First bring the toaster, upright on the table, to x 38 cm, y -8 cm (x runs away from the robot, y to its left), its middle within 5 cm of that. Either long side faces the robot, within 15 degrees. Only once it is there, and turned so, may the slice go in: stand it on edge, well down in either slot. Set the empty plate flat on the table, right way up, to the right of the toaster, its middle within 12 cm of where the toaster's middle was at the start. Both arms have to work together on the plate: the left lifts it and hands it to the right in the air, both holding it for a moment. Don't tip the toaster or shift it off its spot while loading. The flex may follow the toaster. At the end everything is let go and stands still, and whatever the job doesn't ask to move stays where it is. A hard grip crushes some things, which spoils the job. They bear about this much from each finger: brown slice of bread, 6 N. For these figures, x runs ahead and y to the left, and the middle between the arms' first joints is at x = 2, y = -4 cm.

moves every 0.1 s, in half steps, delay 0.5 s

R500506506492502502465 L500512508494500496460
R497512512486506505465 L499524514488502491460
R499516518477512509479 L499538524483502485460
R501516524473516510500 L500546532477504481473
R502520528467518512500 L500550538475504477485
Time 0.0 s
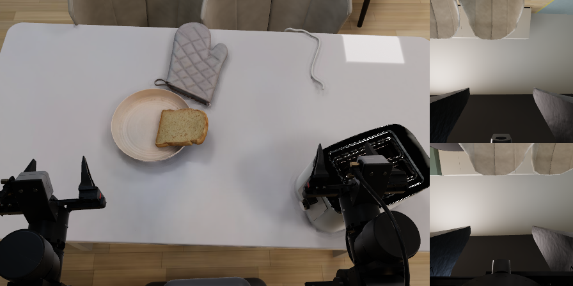C566 R562648317494509599400498494084 L437651309493512599400502493084

R502522528467518514500 L500544540477504477500
R500526528465520514500 L499540544479504477500
R498530528463520514500 L499542544479504477500
R498530528463518514500 L499546544477504477500
R498530526463518514500 L499548544475504477500
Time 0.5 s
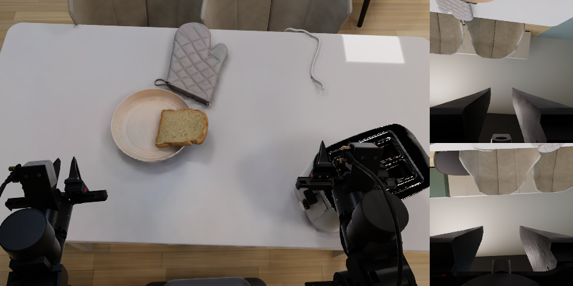C566 R560654321498528596400493500049 L436662313496530595401511492026

R498532526463518514500 L500552542475502477500
R498532526463520512500 L500554540473502476500
R497534524461520512500 L500556540473504476500
R497534524461518514500 L500558538471504476500
R497534522461518514500 L500564532469504474500
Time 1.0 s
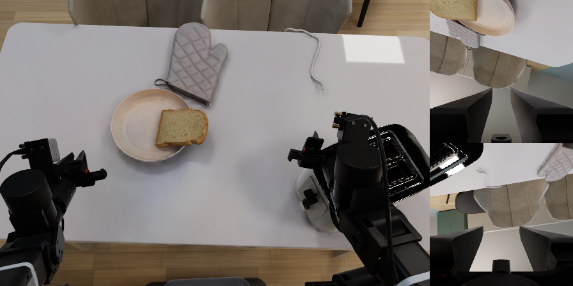C566 R559660327506556583402487516049 L436676323506552585404528490023

R495534522461518514500 L500566532467502474500
R495536520459518512500 L500566530467502474500
R497536520459518512500 L502566528467504476500
R497536518459518512500 L502566528465504476500
R495534516459518512500 L502566526465504474500
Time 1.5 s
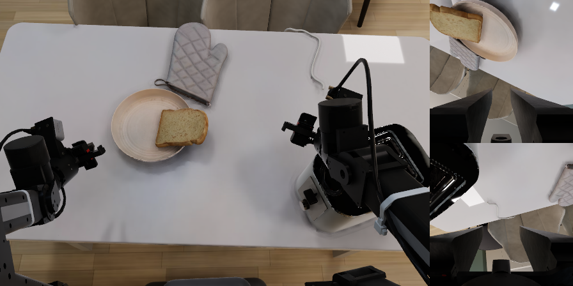C566 R558668334510579561407486533049 L435689333519568571411542484023

R498522506473512508500 L501544510477502483500
R498522504476510507500 L504540504479502485500
R498522508474510506500 L503542514479504485500
R497524510474512506500 L501544514479504485500
R500516500482508503500 L502530500485502489500
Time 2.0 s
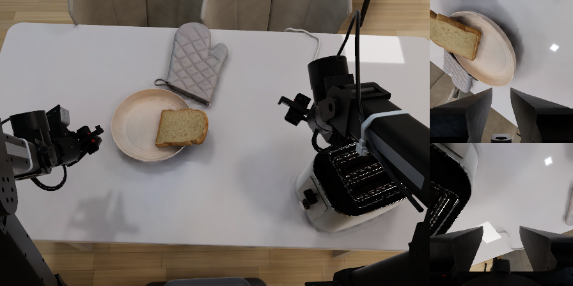C566 R557675341507594532413490548049 L435704343535578552420554474023

R500514498484506503500 L502526498486502491500
R500514502484506503500 L504526502488502491500
R502516502484508503500 L502526502488502491500
R502514498486508501500 L502524500488502491500
R500512498488506501500 L502522500488502491500
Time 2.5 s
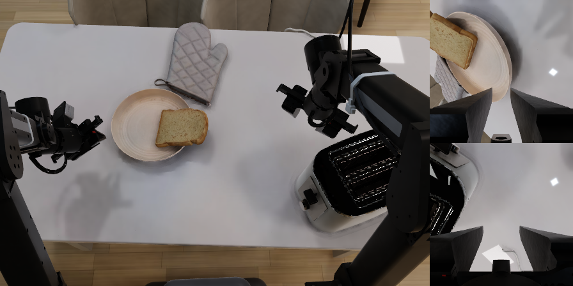C566 R556680344503599514417495556049 L434712347545580539426558466023

R500512500488506501500 L502522498490502491500
R502512500488506501500 L502520498490502493500
R502512498488506501500 L502520498490502493500
R502508496490504499500 L502514494492502496500
R502506494492502500500 L505512490494502496500
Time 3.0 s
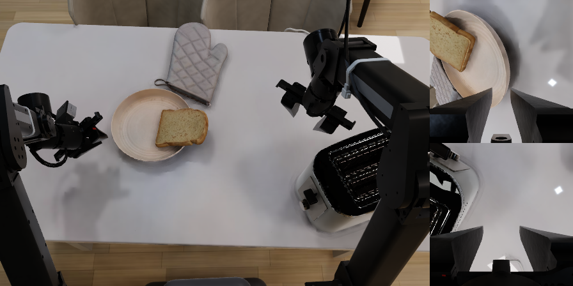C566 R555682346501600505419498559049 L434716350549580533429559462023

R502506494 L503510490
R502506494 L502508492
R502506494 L502508492
R502504496 L502508492
L500506494
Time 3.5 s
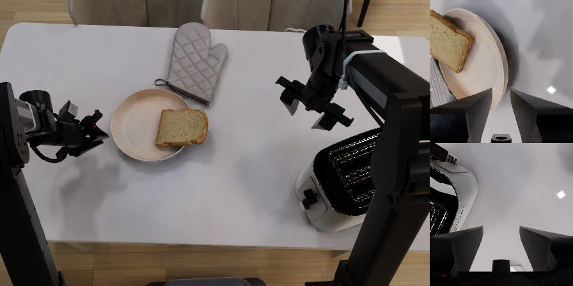C566 R555683347499600500421499561049 L434719351552580529431560460023

L500504498
hold
hold
hold
hold
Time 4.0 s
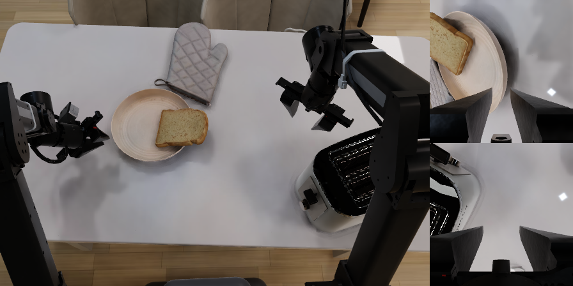C566 R555683346499600498421501561049 L435720350553580528431560460023

R512502493500504500500 L504504502
R525502485500508500500 L506510504
R542504474500516500500 L510514509
R550504469502520500500 L511516513
R556506465502522500500 L513520515
R556506463502522500500 L513524515
R556506463502522500500 L513528515
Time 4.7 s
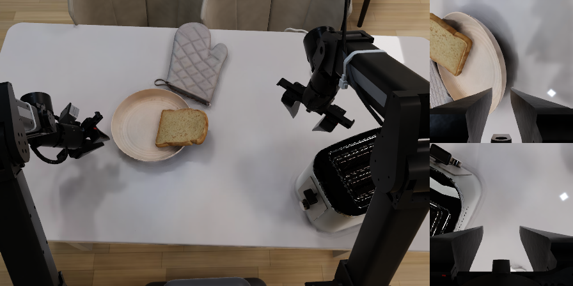C566 R556684346499600497422501563049 L435720350553580528431560460023

R556506465502522500500 L513528515
R556506465502522502500 L513528515
R556506463502522502500 L513528515
R550504467502520502500 L509526513
R542504472502516500500 L507522510
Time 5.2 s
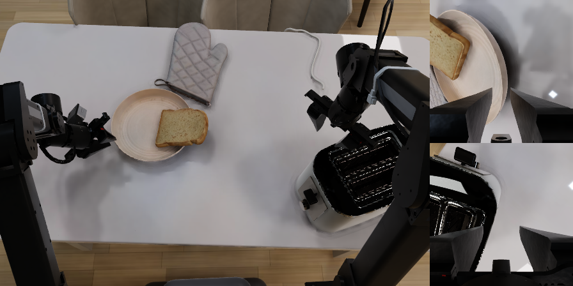C566 R570685337500600497434502575049 L438725352554580527431561460023

R531504478502512502500 L506518508
R517502487502506502500 L504510506
R513500489502504502500 L500506504
R515502489502504500500 L498502504
R517502489502506500500 L498502504
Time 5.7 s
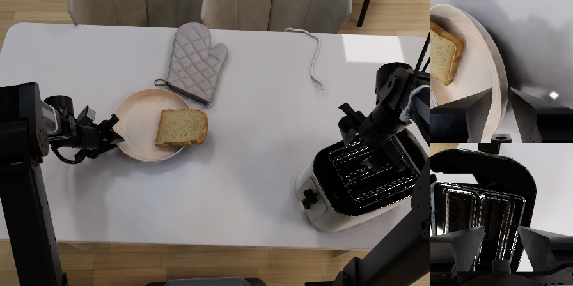C566 R584686328500600497450502586049 L442732354554579527431561460023

R513502491 L498502502
R511500491502502500500 L498502502
R511500491500502502500
R510502493500504502500
R508502492
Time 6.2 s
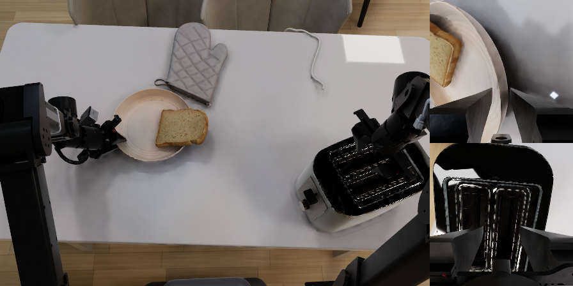C566 R589687325499600498457502590049 L443733355554579527431561460023

R502500496
hold
R496500498
hold
R496500498
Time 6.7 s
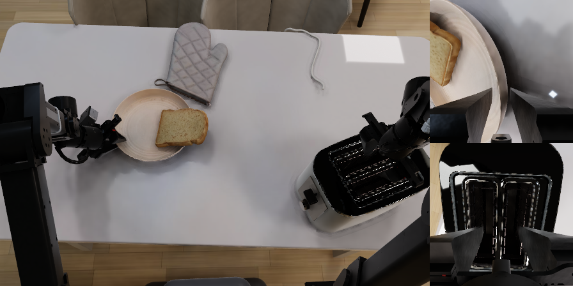C566 R593687323499600498461502592049 L442733355553580528431560460023

hold
hold
hold
hold
R502520502 L500500500502500500495
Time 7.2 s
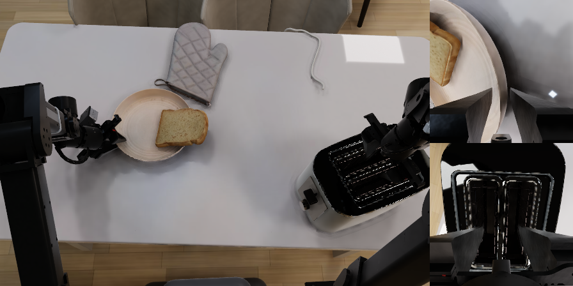C566 R593687323499600498461502592049 L442733355553580528431560460023

R504534502 L500500500500500500495
R504534502 L500500502500500500490
R504526504502502498500 L498500502500500500491
R504524504 L500500500500500500493
R502522502 L500500500500500500495
R504518502 L500500500500500500495
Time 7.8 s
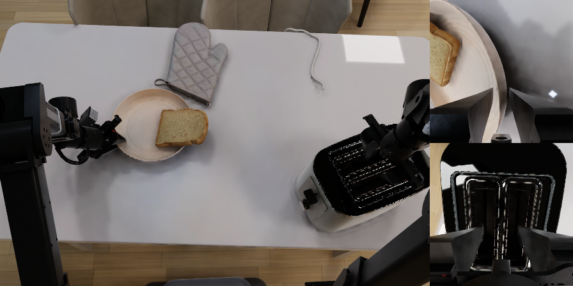C566 R593689322498600498460501592049 L442734355553580528431560460020

R504516502 L504498500500500498495
R504518502 L504498500500500498495
R502518500 L504498500502500498505
R502514500
R502508500
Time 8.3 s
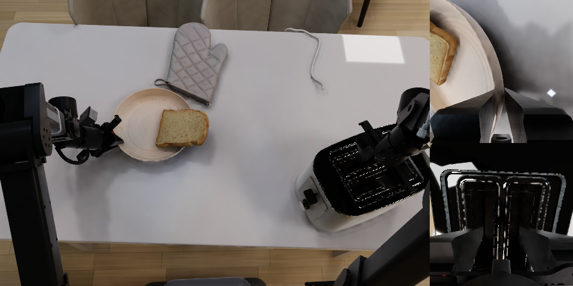C566 R593695323499600498460501592049 L442734355552581528430559459008

R502504500 L500496502
hold
hold
hold
hold
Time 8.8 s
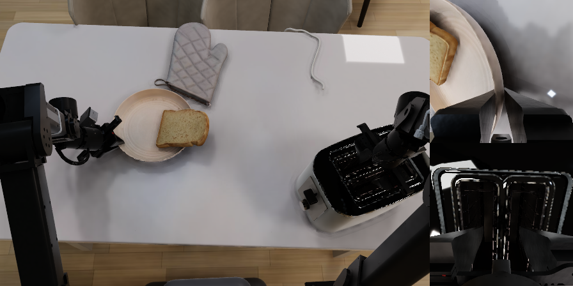C566 R594698323499600499460501592049 L442734355552580528431559459008

hold
hold
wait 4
R500500500500500500460 L500492500500500500490
R500498500500500500460 L498486500
R500498500500500500466 L496478498
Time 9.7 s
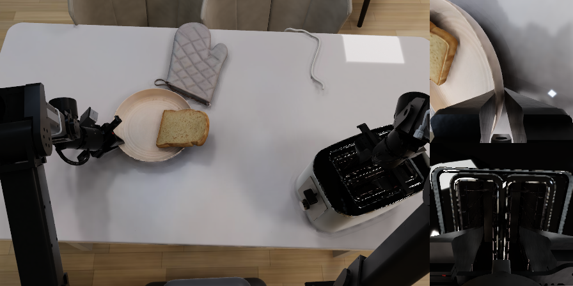C566 R594699323499600498461501592049 L442734355553580528431560459008

R500498500500500500477 L496474494
R500498502500500500477 L495466490498500496493
R500498502500500500477 L493460488
R496490502 L491456483
R490482503 L489454481
R478474505500504500490 L487454477
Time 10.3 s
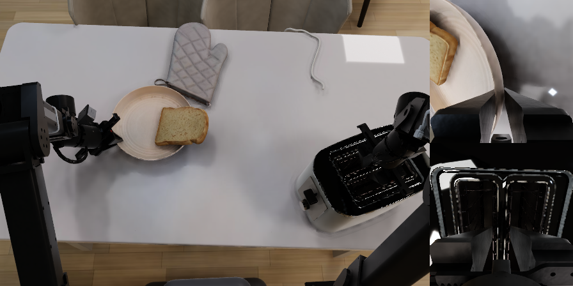C566 R594699323499600498461501592024 L441730355552580529431560460008

R463464508 L485454475500500498493
R449464515502508502490 L482454473
R443466523506512500490 L482454473498498498493
R438472530508514498490 L482454473
R434478530508516498490 L482454471
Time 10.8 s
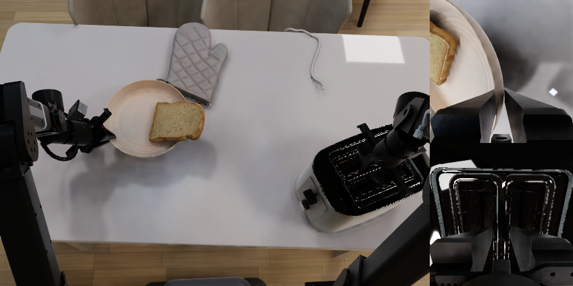C566 R593698322499600498462502592024 L439720353553579529432561460008

R432482528506516498490 L484454469
R432482526506516498490 L484454469498500498493
R432482526506516498490 L484452469
R432482528506516498490 L482452471498498498493
R434482532506516498490 L482452471
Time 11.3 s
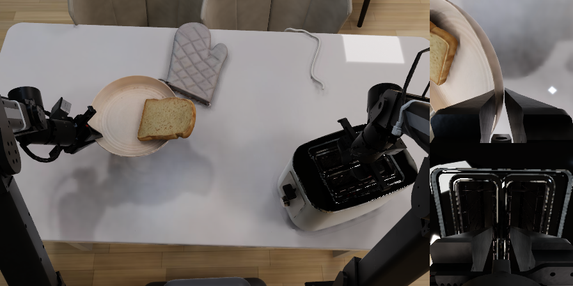C566 R580695324498600495467504594023 L434708347553579531432561459008

R432482532506516498490 L484454469
R432482530506516498490 L484454469
R430482528504516498490 L484452469496498498493
R430482528504516498490 L484450471
R428482526504516498490 L484448473
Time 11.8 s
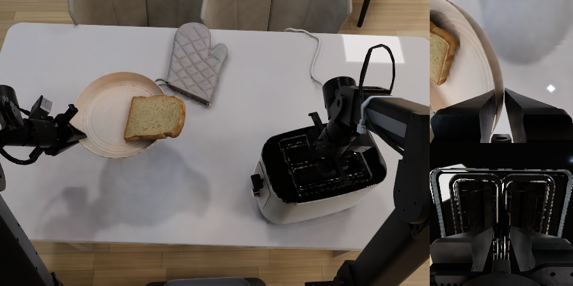C566 R562695327498600495475504597023 L428696342552579532433561458008

R428480526506516500490 L491468481
R428480526506516500490 L500488492
R428480526504516500490 L506498498
R428478526504514500490 L504498498
R428478526504514500490 L504498498
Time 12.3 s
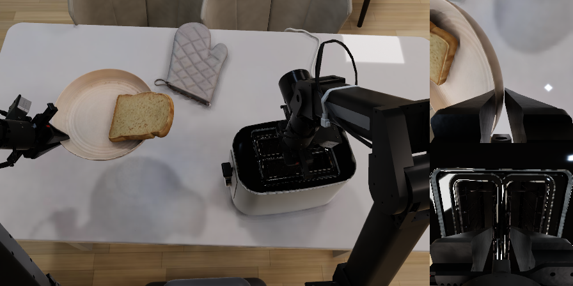C566 R546696331499600495485505599023 L423685335552579532433561457008

R426478524504514500490 L504498500
R455478517504512500490 L504498500
R459480516504510500490
R459482516504510498490
R463482516504508498490
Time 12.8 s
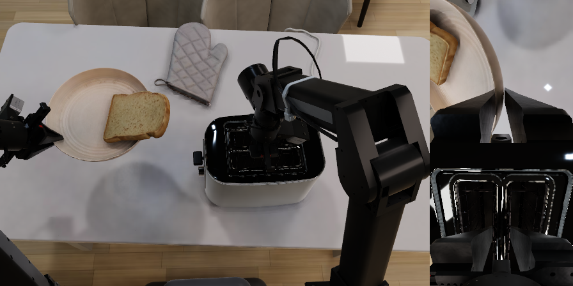C566 R529696335499600496494504600023 L422682334552579532433561457008

R463484514504506502490
R467486514504506504490
R471488512504506502490
R479486511
R483490509
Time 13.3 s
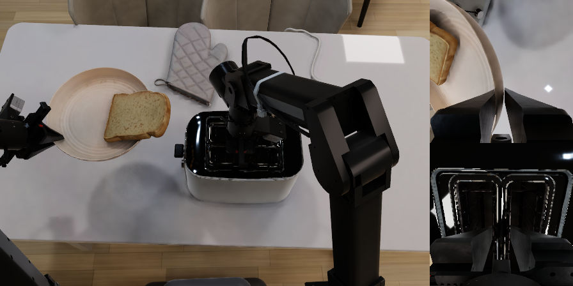C566 R518697337501600496502504600023 L422682334552579531434561457008

R488494507
R486498507
R486502507
R486508507
R488506507
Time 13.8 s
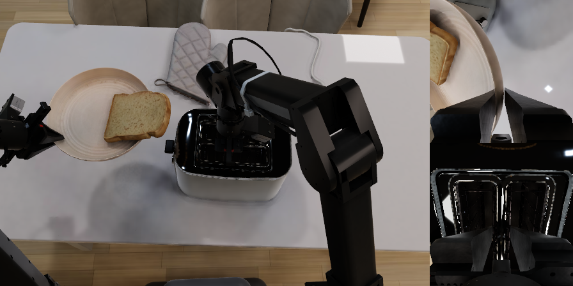C566 R513698338501600497505503600023 L422682334552579531434561457008

R488504507
R488504505
R488504505
R488504505
R488504505
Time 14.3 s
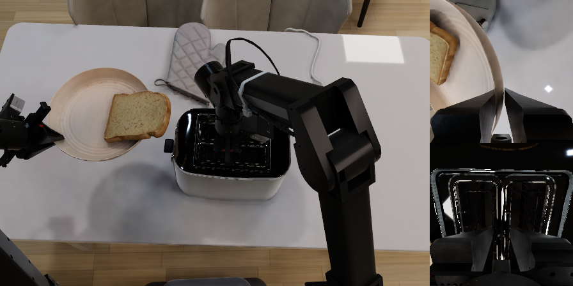C566 R513699339502600497505503600024 L422682334552579531434561457008

R488504505
R490504505
R490504505
R492504506
R492504506
R494504504
R494504504
R494504504
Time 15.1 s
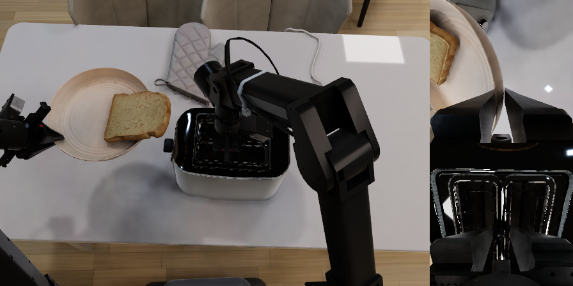C566 R512699339502600497505503600023 L422682334553579531434561457008

R494504504
R494504504
R494504504
R494504504
R494504504
R494504504502500502514
R494504504502500502514
R494502504502500502511
R508496492
R510482493
R510468493
R506448496500500498500
R504436496500498500500
R502438496506490504500
R498448496512480509500
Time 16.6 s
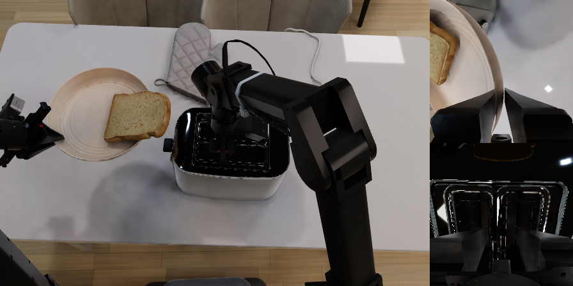C566 R510699340498600499505501600036 L422682334553579531434561457008

R494460496517472515500
R490468497521468517500
R486468501523466519500
R486468503525466519500
R486466505525464521500
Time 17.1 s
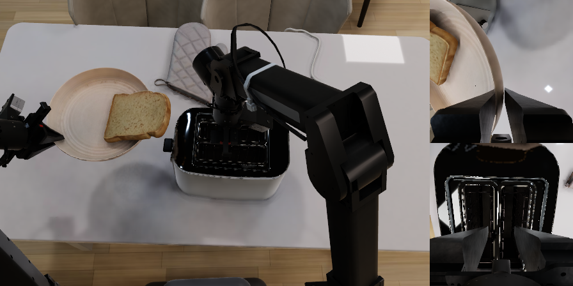C566 R510687341496600503503497600036 L422682334553579531434561457008

R488466505525464521500
R486466503527464522500
R486466503527466520500
R484464505527466520500
R484464505527464522500
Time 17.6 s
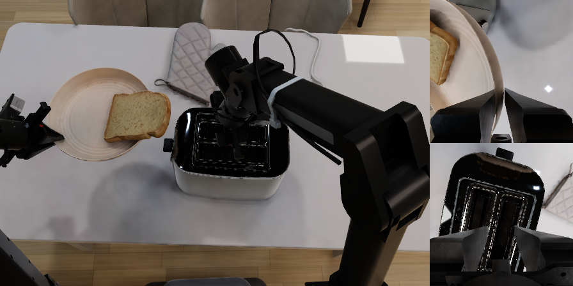C566 R508679340479596517481479596036 L422682334553579531434561457008

R484464505527464522500
R484466505529464522500
R480472503529464522500
R476478503529464522500
R470482502531466522500
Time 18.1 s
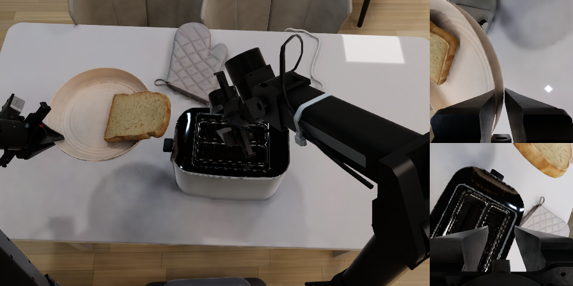C566 R505672340457587526464457583036 L422682334553579531434561457008

R468486504531466522500
R468488504531466522500
R468490502531464522500
R468490502531464524500
R466488502531464524500
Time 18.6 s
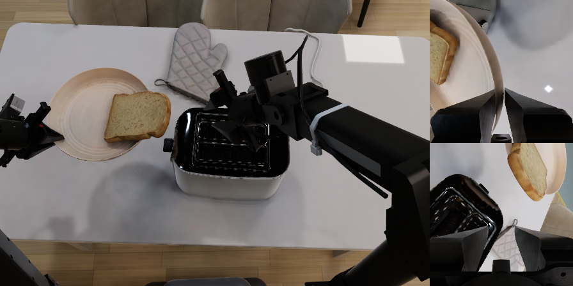C566 R501667341437572528454436562036 L422682334553579531434561457008

R470488500529468522500
R474488500527472520500
R478488501523476515500
R482490501521478515500
R482488503521478515500
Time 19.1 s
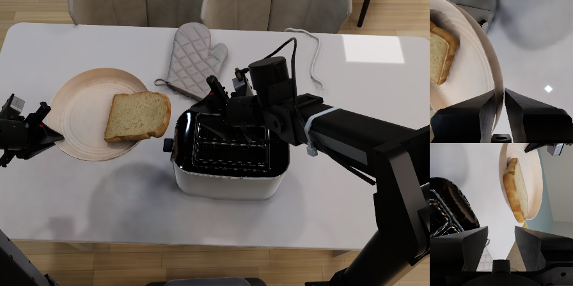C566 R494666341419555522454418536036 L422682334553579531434561457008

R482486501521478515500
R484486501519482513500
R490488501514490509500
R496490502510494505500
R498490502508496502500
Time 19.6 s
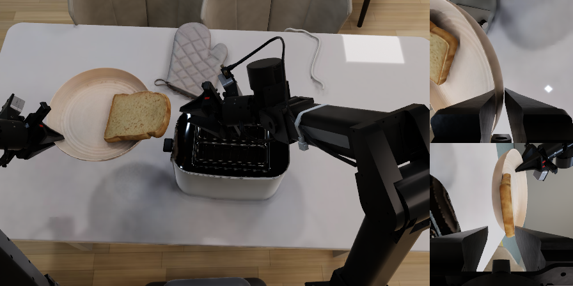C566 R489666341410541513461409516036 L422682334553579531434561457008

R498492500506496502500
R498494500506498502500
R498492500506498502500
R500494500
hold
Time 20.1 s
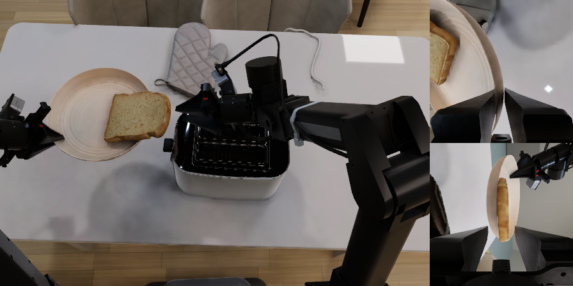C566 R487666341407536508465407506036 L422682334553579531434561457008

hold
hold
hold
hold
hold
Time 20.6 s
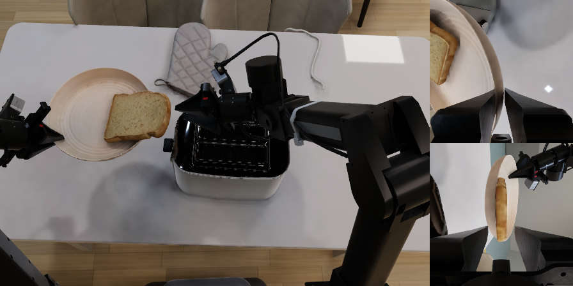C566 R487665341407535508465406504036 L422682334553579531434561457008

R490504499500500500495
R478508501500500500495
R468514500498500500495
R466516504498502500495
R469512508
R481506509
R486504507
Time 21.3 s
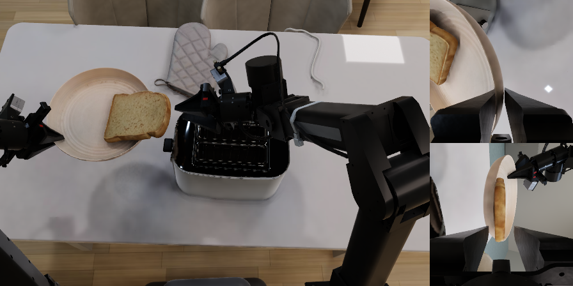C566 R486665341406534508466406502033 L422682334553579531434561457008

R486506507
R482508505
R482508507
R484506507
R484506507
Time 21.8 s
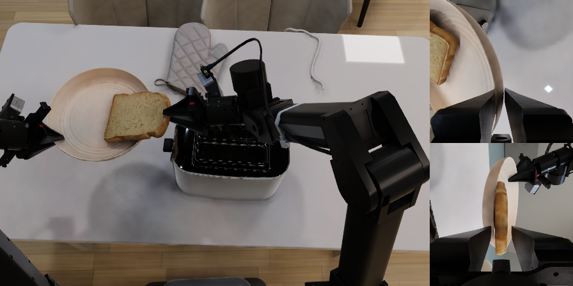C566 R480667341406534507466406503027 L422682334553579531434561457008

R488506505
R494504506
R498502506
R498502506
R500504504
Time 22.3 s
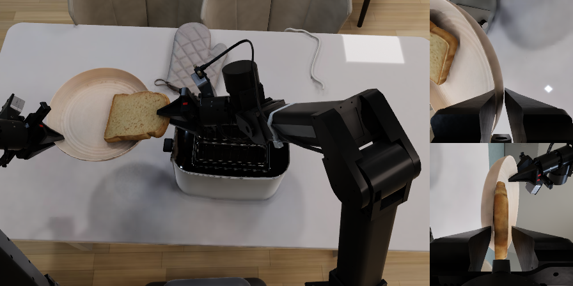C566 R476669341406534507466406503027 L422682334553579531434561457008

R500502504
R498502504
hold
R500502500500502498495
R500500500500500498495
R500500498500500500495
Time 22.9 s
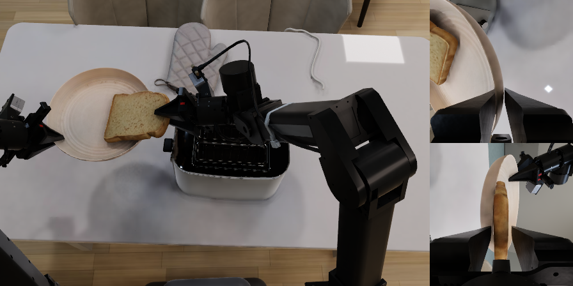C566 R475669341406534508466406503027 L422682334553579531434561457008

R500498498500500500495
R500498500500500500495
R500500498500500500495
hold
hold
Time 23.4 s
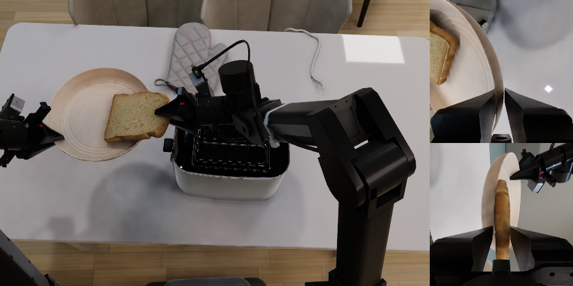C566 R475670342407535509465406504022 L422682334553579531434561457008

hold
hold
hold
hold
hold
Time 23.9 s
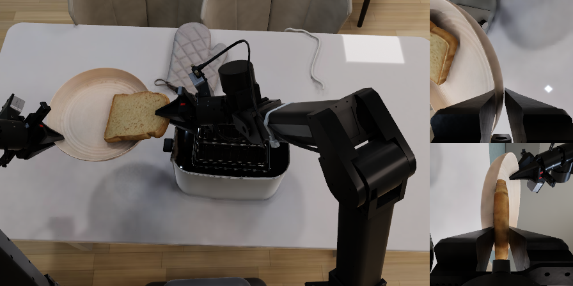C566 R475669342407535509466406503017 L422682334553579531434561457008

hold
R508488498496502498500
R516476497494506496500
R528460496490512493500
R538452494489516489500
R543446492487518489500
R545450493483520487500
R545464493481522485500
R545474493479524483500
R545486493477528483500
R545492493475530481500
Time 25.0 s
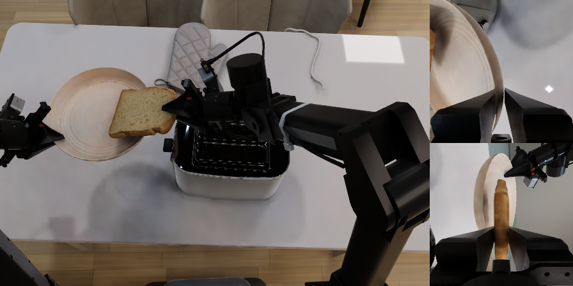C566 R480660340409539514462408511017 L422682334553579532434562457008

R544498495473532480500
R544498495473534478500
R545496493475534479500
R545494493475532481500
R545496493475532481500
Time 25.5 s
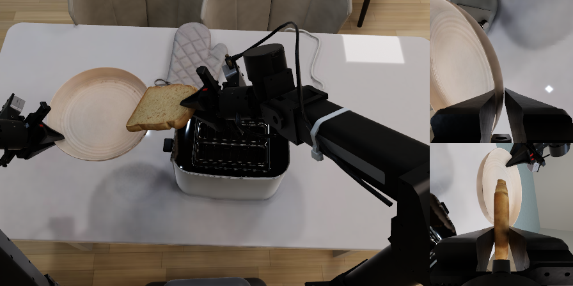C566 R490653337418553523455417531017 L422682334553579532434562457008

R545498491475534479500
R541500492475534479500
R536500494475534479500
R528506496475534479500
R524512493473534478500
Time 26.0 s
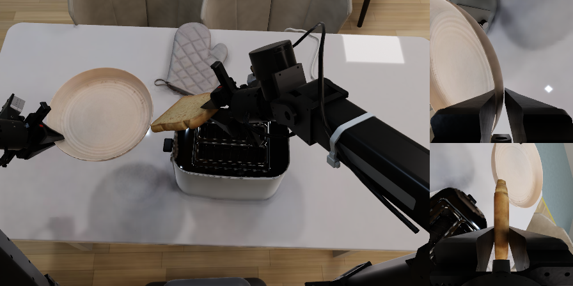C566 R500652335435570529453433558017 L422682334553579531434561457008

R520514495473534478500
R520512495475534479500
R520512495475534479500
R520512495475534477500
R520514493473536476500
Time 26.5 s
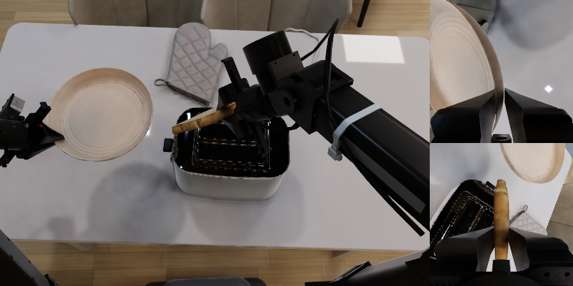C566 R507652334455585528461453580017 L422682334553579531434561457008

R521514491473536476500
R523514491473536476500
R523512491475534477500
R523512489473534476500
R523512487473534474500
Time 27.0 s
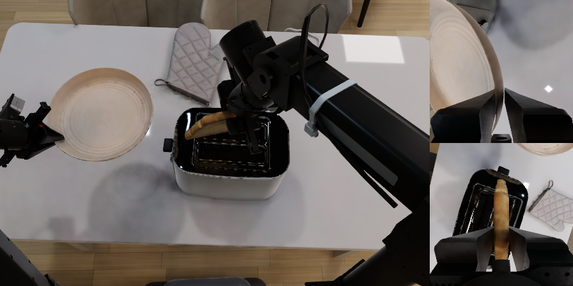C566 R510655333475595519477475594017 L422682334553579531434561457008

R521508489481522481500
R517502489491510489500
R512496493496504494500
R510498497
R510498497
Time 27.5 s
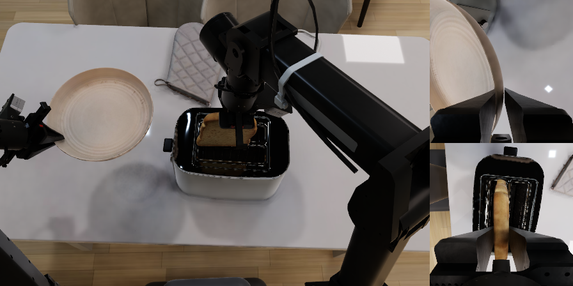C566 R512658333493600504500496600017 L422682334553579531434561457008

R510498497
R508498496
R504500498
hold
hold
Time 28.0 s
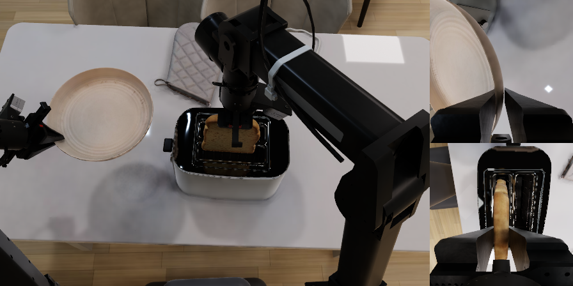C566 R513659332498600499506501600017 L422682334553579531434561457008

hold
hold
R502508502
R502516504
R502534506
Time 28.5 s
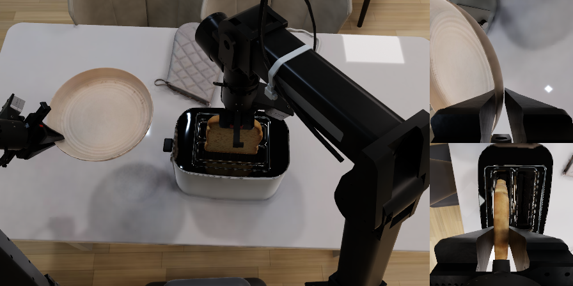C566 R514659332500600498507502600017 L422682334553579531434561457008

R502546506
R500558504
R498562502
R498566504
R498566504
R496562504
R496552504
R498540504
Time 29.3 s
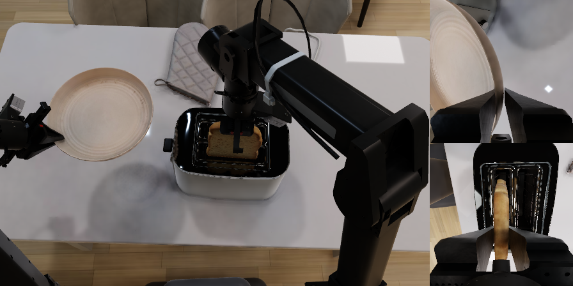C566 R515668332500600498508502600017 L422682334553579531434561457008

R498524502
R498520500
R498522500
R500524498
R500520500
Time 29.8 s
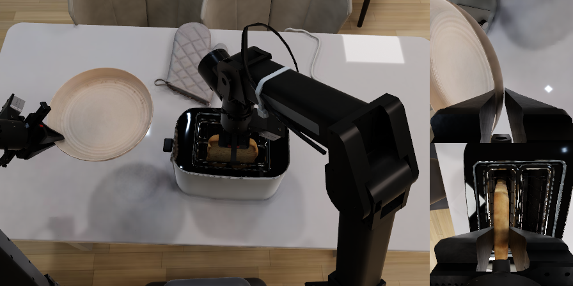C566 R515682332500600498508502600017 L422682334553579531434561457008

R500518500
R500518498
R500520498
R500516498
R500508498
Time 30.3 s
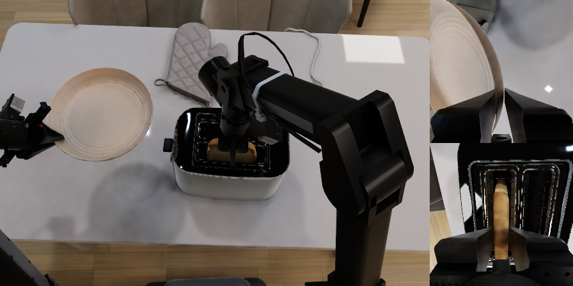C566 R515687333500600498508502600017 L422682334553579531434561457008

R500504498
hold
hold
hold
hold
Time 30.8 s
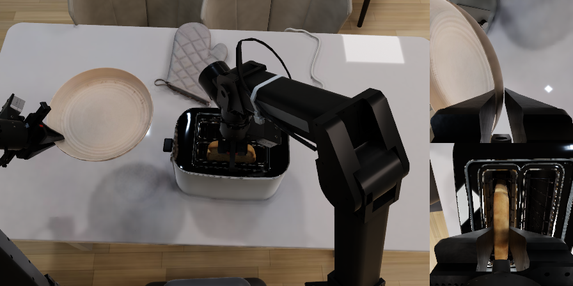C566 R515690333500600498508502600017 L422682334553579531434561457008

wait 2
R500500500500500500512
R500500500500500500512
R500486500500500500507
R500472500
R500450502 L506500500
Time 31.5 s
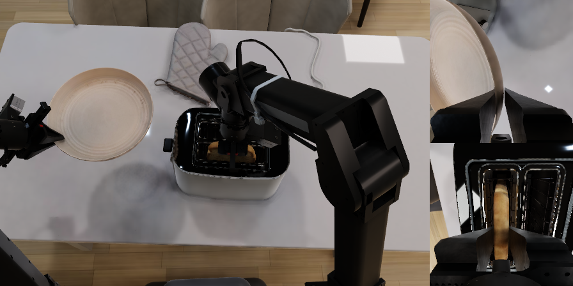C566 R515690333500600498507502600017 L422682334553579531434561457008

R498434502502498502500 L510498503
R498438504504490504500 L516498503
R498448504506482506500 L518494505
R497462510510472509500 L524494505
R497468516513466511500 L526494505
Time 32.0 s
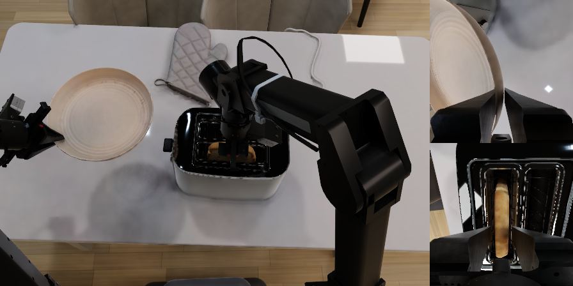C566 R515688333500600498507502600028 L422682334553579531434561457008

R495474520517462513500 L530494508
R495478520517460513500 L532492508
R495476522517458515500 L533492510
R495476524517458515500 L531492510
R493474524517458515500 L531494510
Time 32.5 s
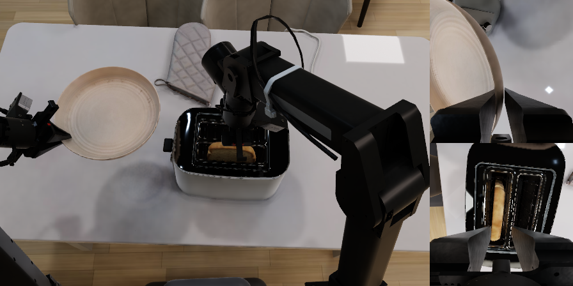C566 R514676334496600503495496600028 L427681334553579531434561457008

R491474522519458513500 L532492508
R491474522519458513500 L532492508500498502493
R491474522519458515500 L531492510
R491472522519458515500 L531492510
R493472522519458515500 L531492510
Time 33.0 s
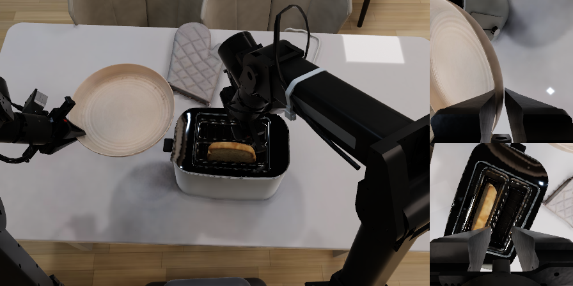C566 R515671338483598512466483592028 L435680336553579531434561457008

R491476520519458515500 L531492510
R487476519521458515500 L531492512
R483482515521458515500 L531492512500498502493
R481488511521458515500 L529492512
R486494507515472511500 L518494509
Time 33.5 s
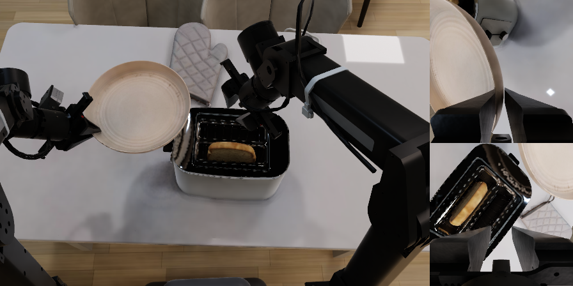C566 R514666343469593517442467575028 L443679337553580530434560456008

R488496505513476511500 L513492511
R488498505513474511500 L515492511
R486498505513474511500 L519492511
R488496505512482509500 L510494509
R490496505510486509500 L506494508
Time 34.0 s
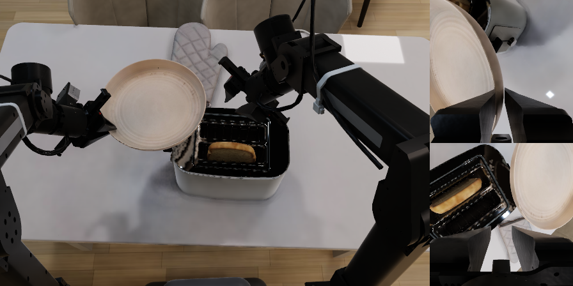C566 R513664345455588516427453550028 L451678338553580528434560455008

R490496505510484509500 L508494508
R488496505512482509500 L514494509
R488496505512480509500 L513494511
R488496505510484509500 L510494509
R492494506508490506500 L504494508
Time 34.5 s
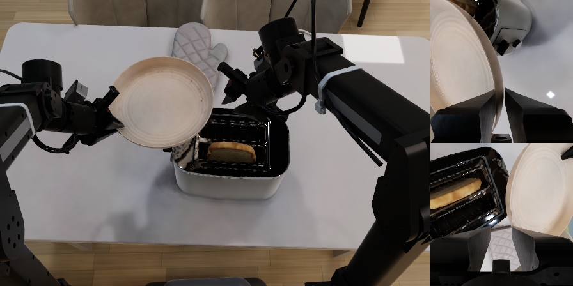C566 R511665345448584514423447535028 L455677339552580529434560454008

R494492508506494504500 L500494508
R494492506506496504500 L498496508
R494492506504498504500 L498496508
R494490508504498504500 L498496508
R496492506 L498496508
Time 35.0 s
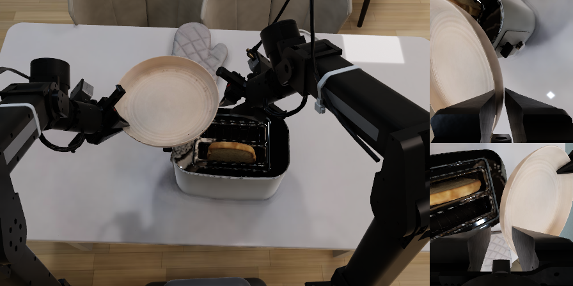C566 R510665344443582512422442524028 L458676340552580528434559454008

R496494504 L498496506
R498498502 L500496504
hold
hold
hold
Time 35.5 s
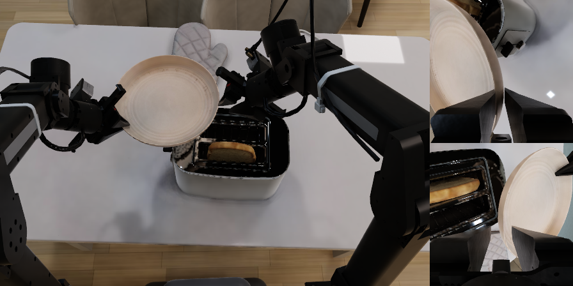C566 R510665345442581512422441521028 L458676340552580529434559454008

hold
R492510504500500500495
R484520505500500500495
R478530507
R480534505
R484534503
R492522502
R492518502
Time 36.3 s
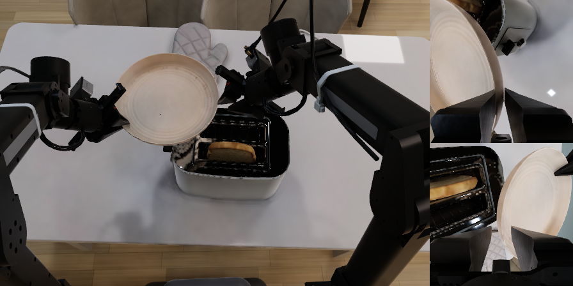C566 R509665346441580512422440520025 L458676340552580530433560455008

R494520500
R494522500
R494520500
R494520500
R492520500
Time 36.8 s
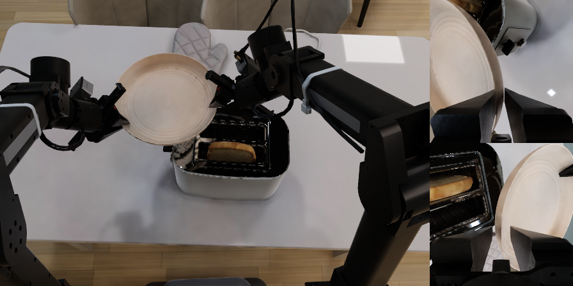C566 R504671347441580512423440519024 L458676341552580530433560455008

R496518498
R500512498
R502508498
R502508498
R502508498
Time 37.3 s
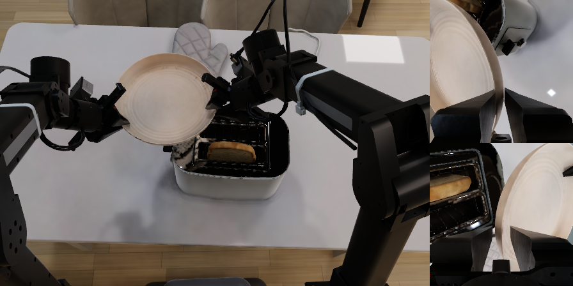C566 R502674348441580512423439519024 L458676341552580530433560455008

R502508498
R500506498
R500504498
hold
hold
R500500500502502498494
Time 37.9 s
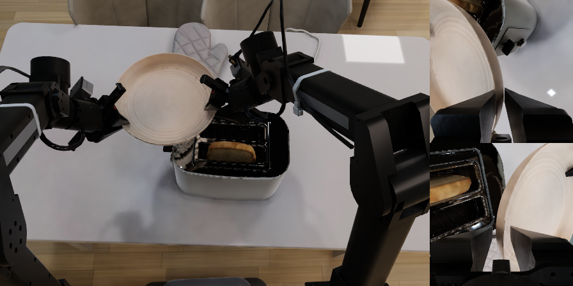C566 R502675348441580512423440520024 L458676341552580530433560455008

R500500500502500498494
R500498500500500500489
R500496500500500500490
R502496500500500500492
R502496500500500500493
R502498500500500500495
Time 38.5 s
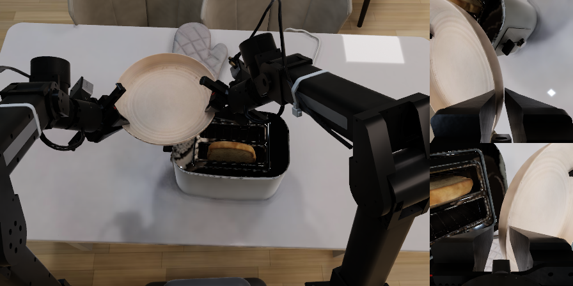C566 R502676347442581513422441521020 L458676341552580530433560455008

R500500500500500500495
R500500500500500500504
hold
hold
hold
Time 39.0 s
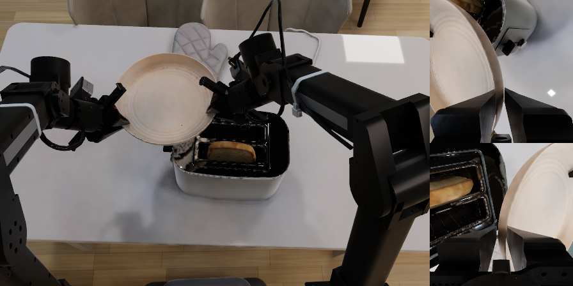C566 R502676347442581513422441520013 L458676340552580530434560455008

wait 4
R500500500500500500490 L498500500500500502537
L498500500500500502537
R500498502500500500489 L500500498500500502527
R496496502502500502489 L500504496498500502507
R496496502502500502489 L494496492
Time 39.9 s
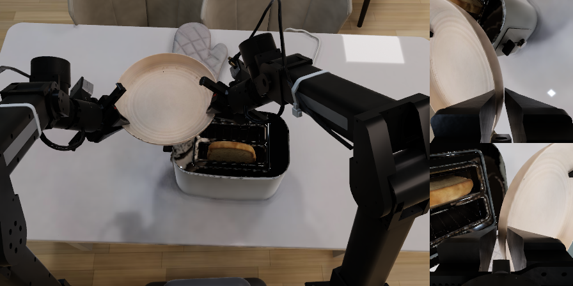C566 R502676347442581513422441520013 L458676341552580530434560455008

R496496502 L491488489
L481474487
L477462485
R508498494500502502490 L473456478
R518498493500506502490 L471456474
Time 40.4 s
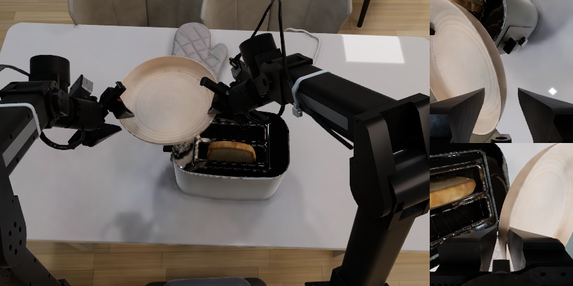C566 R503676347443581513421442521012 L458675341551580531433560456043

R531498492500510502490 L466460470
R541500492502514502490 L464464468
R551500489502516502490 L479478479
R557498487502520502490 L497492488
R565498486502522502490 L504500494
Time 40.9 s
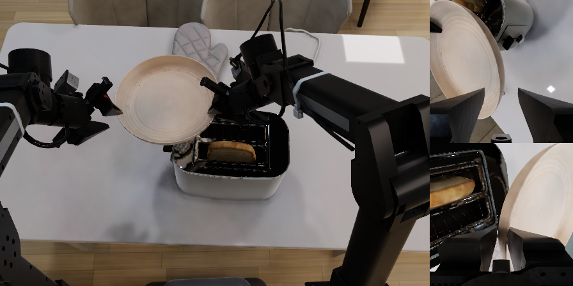C566 R503676347443581513422441521012 L452667338550581532433559456043

R569498484502524500490 L504500496
R573500482502524500490 L504500496
R573500484502524500490 L504500496
R575500484502524500490 L502500498
R573498482502524502490
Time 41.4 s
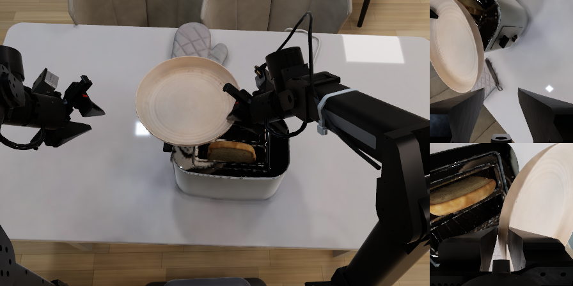C566 R515676343444580521426440530012 L447661335550581531432559456043

R573498482502524502490
R571500482502524502490
R571500480502524502490
R571498480502522502490
R569498480502522502490
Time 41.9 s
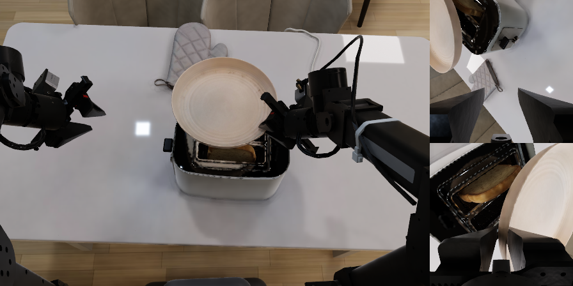C566 R532675338448579533434439544012 L447661334551581530433559455043

R569500478502522502490
R570500476502522502490
R572500476502520500490
R570500476500520500490
R570500476500520502490
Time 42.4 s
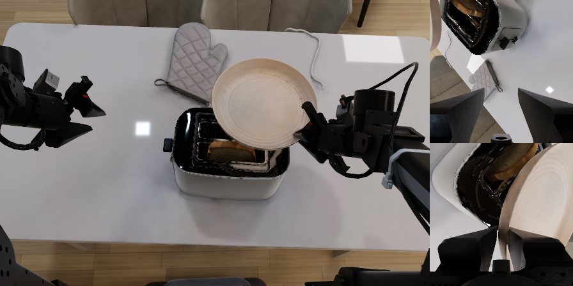C566 R550675334455578544446437556012 L447661334551581530433559455043

R568502476502520502490
R566504476502520502490
R562510474502518502490
R558516475502518502490
R552526475500516500490
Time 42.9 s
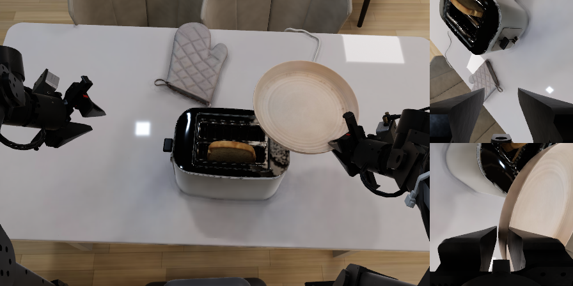C566 R568675329464577553459436565012 L447661334551581530433559455043

R549530477502516500490
R543538476502514500490
R539544476502514500490
R535552476502512498490
R533558476504512498490
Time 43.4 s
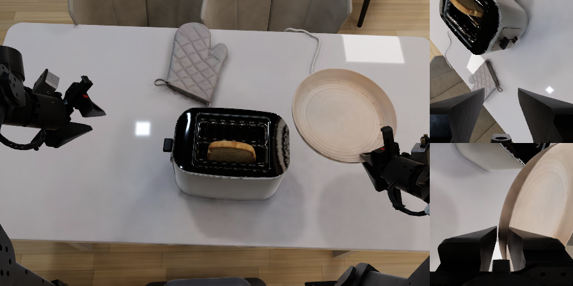C566 R584677323473576559473435571012 L447661334551581530433559455043

R531560478504510496490
R529558480504510496490
R525560483504508496490
R523562485504508498490
R519564491504504498490
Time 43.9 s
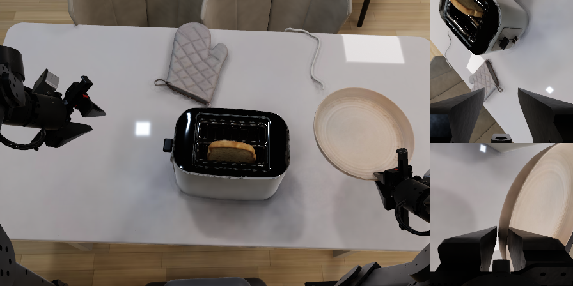C566 R594689316481577562484436575012 L447661334551581530433559455043

R514564493504504496490
R508566496
R506568498
R504564500
R504552502
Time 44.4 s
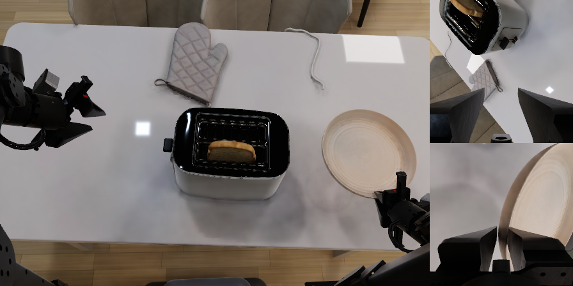C566 R600705311487576563491436576012 L447661334551581530433559455043

R502542502
R498524500
R496520500
R496522500
R494522498
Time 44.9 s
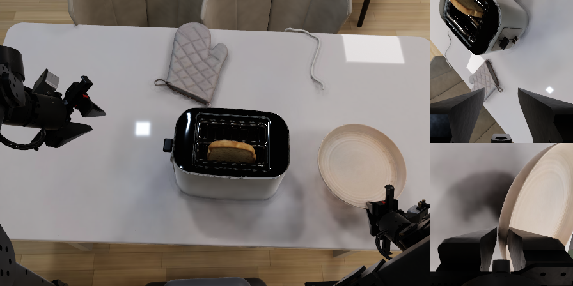C566 R601722310489576564491435576012 L447661334551581530433559455043

R492518496
R492516496
R494516498
R494516498
R492516496
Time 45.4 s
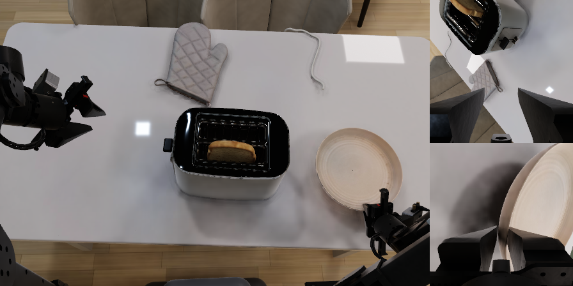C566 R602729311490576565490434575012 L447661334551581530433559455043

R492510496
R492504496
R492500496
R492500496
R492500496
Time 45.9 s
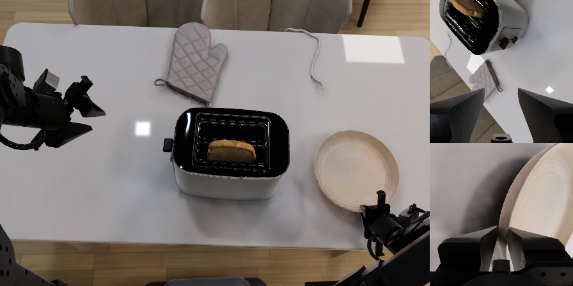C566 R602733311490575565490434575012 L447661334551581530433559455043

R492502494
R492500496
R494500498
hold
hold
hold
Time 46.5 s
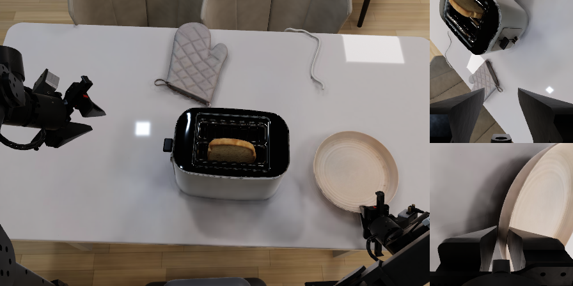C566 R602733311490575565490434575012 L447661334551581530433559455043

R500500500500500500529
R500498502500500500529
R500496502498500500522
R502496500
R502488494
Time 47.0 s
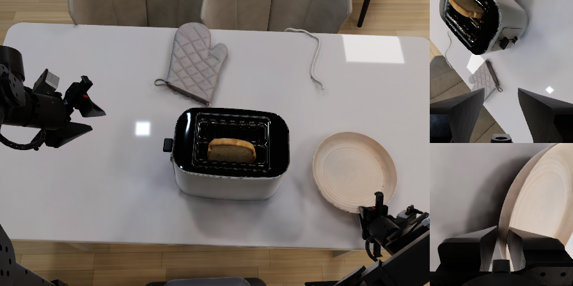C566 R602733310489576565490434575012 L447661334551581530433559455043

R503482488
R505472480
R504464474
R502454472
R500452470
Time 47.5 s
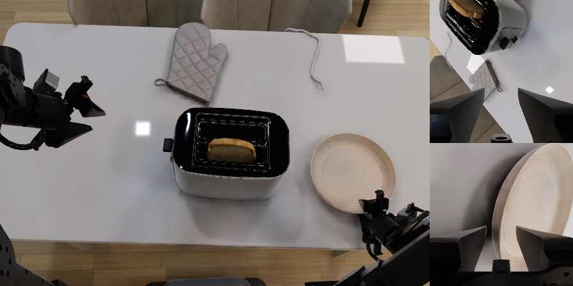C566 R601732311488575565490434574040 L447661334551581530433559455043

R500452470
R500452470
R497472480
R493494488
R494502494
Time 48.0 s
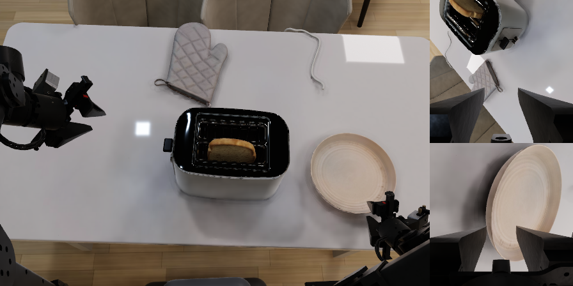C566 R603722307490575565491434574040 L447661334551581530433559455043

hold
hold
hold
hold
hold
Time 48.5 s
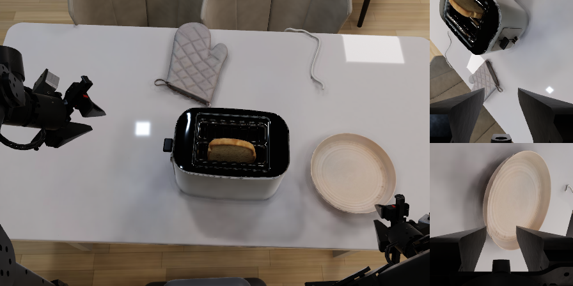C566 R603714303489575565491434575040 L447661334551581530433559455043

hold
hold
hold
hold
hold
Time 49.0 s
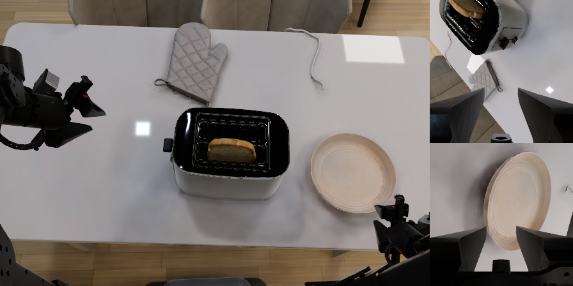C566 R602714303488575565491434575040 L447661334551581530433559455043

hold
hold
hold
hold
hold
hold
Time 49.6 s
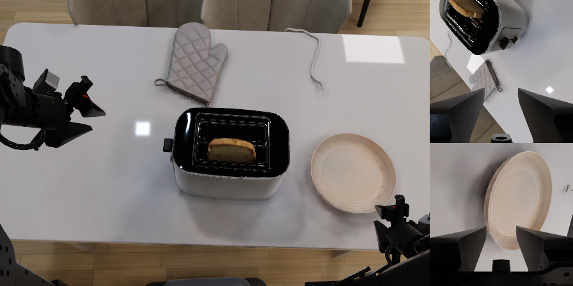C566 R603714303489576564491435575040 L447661334551581530433559455043

done
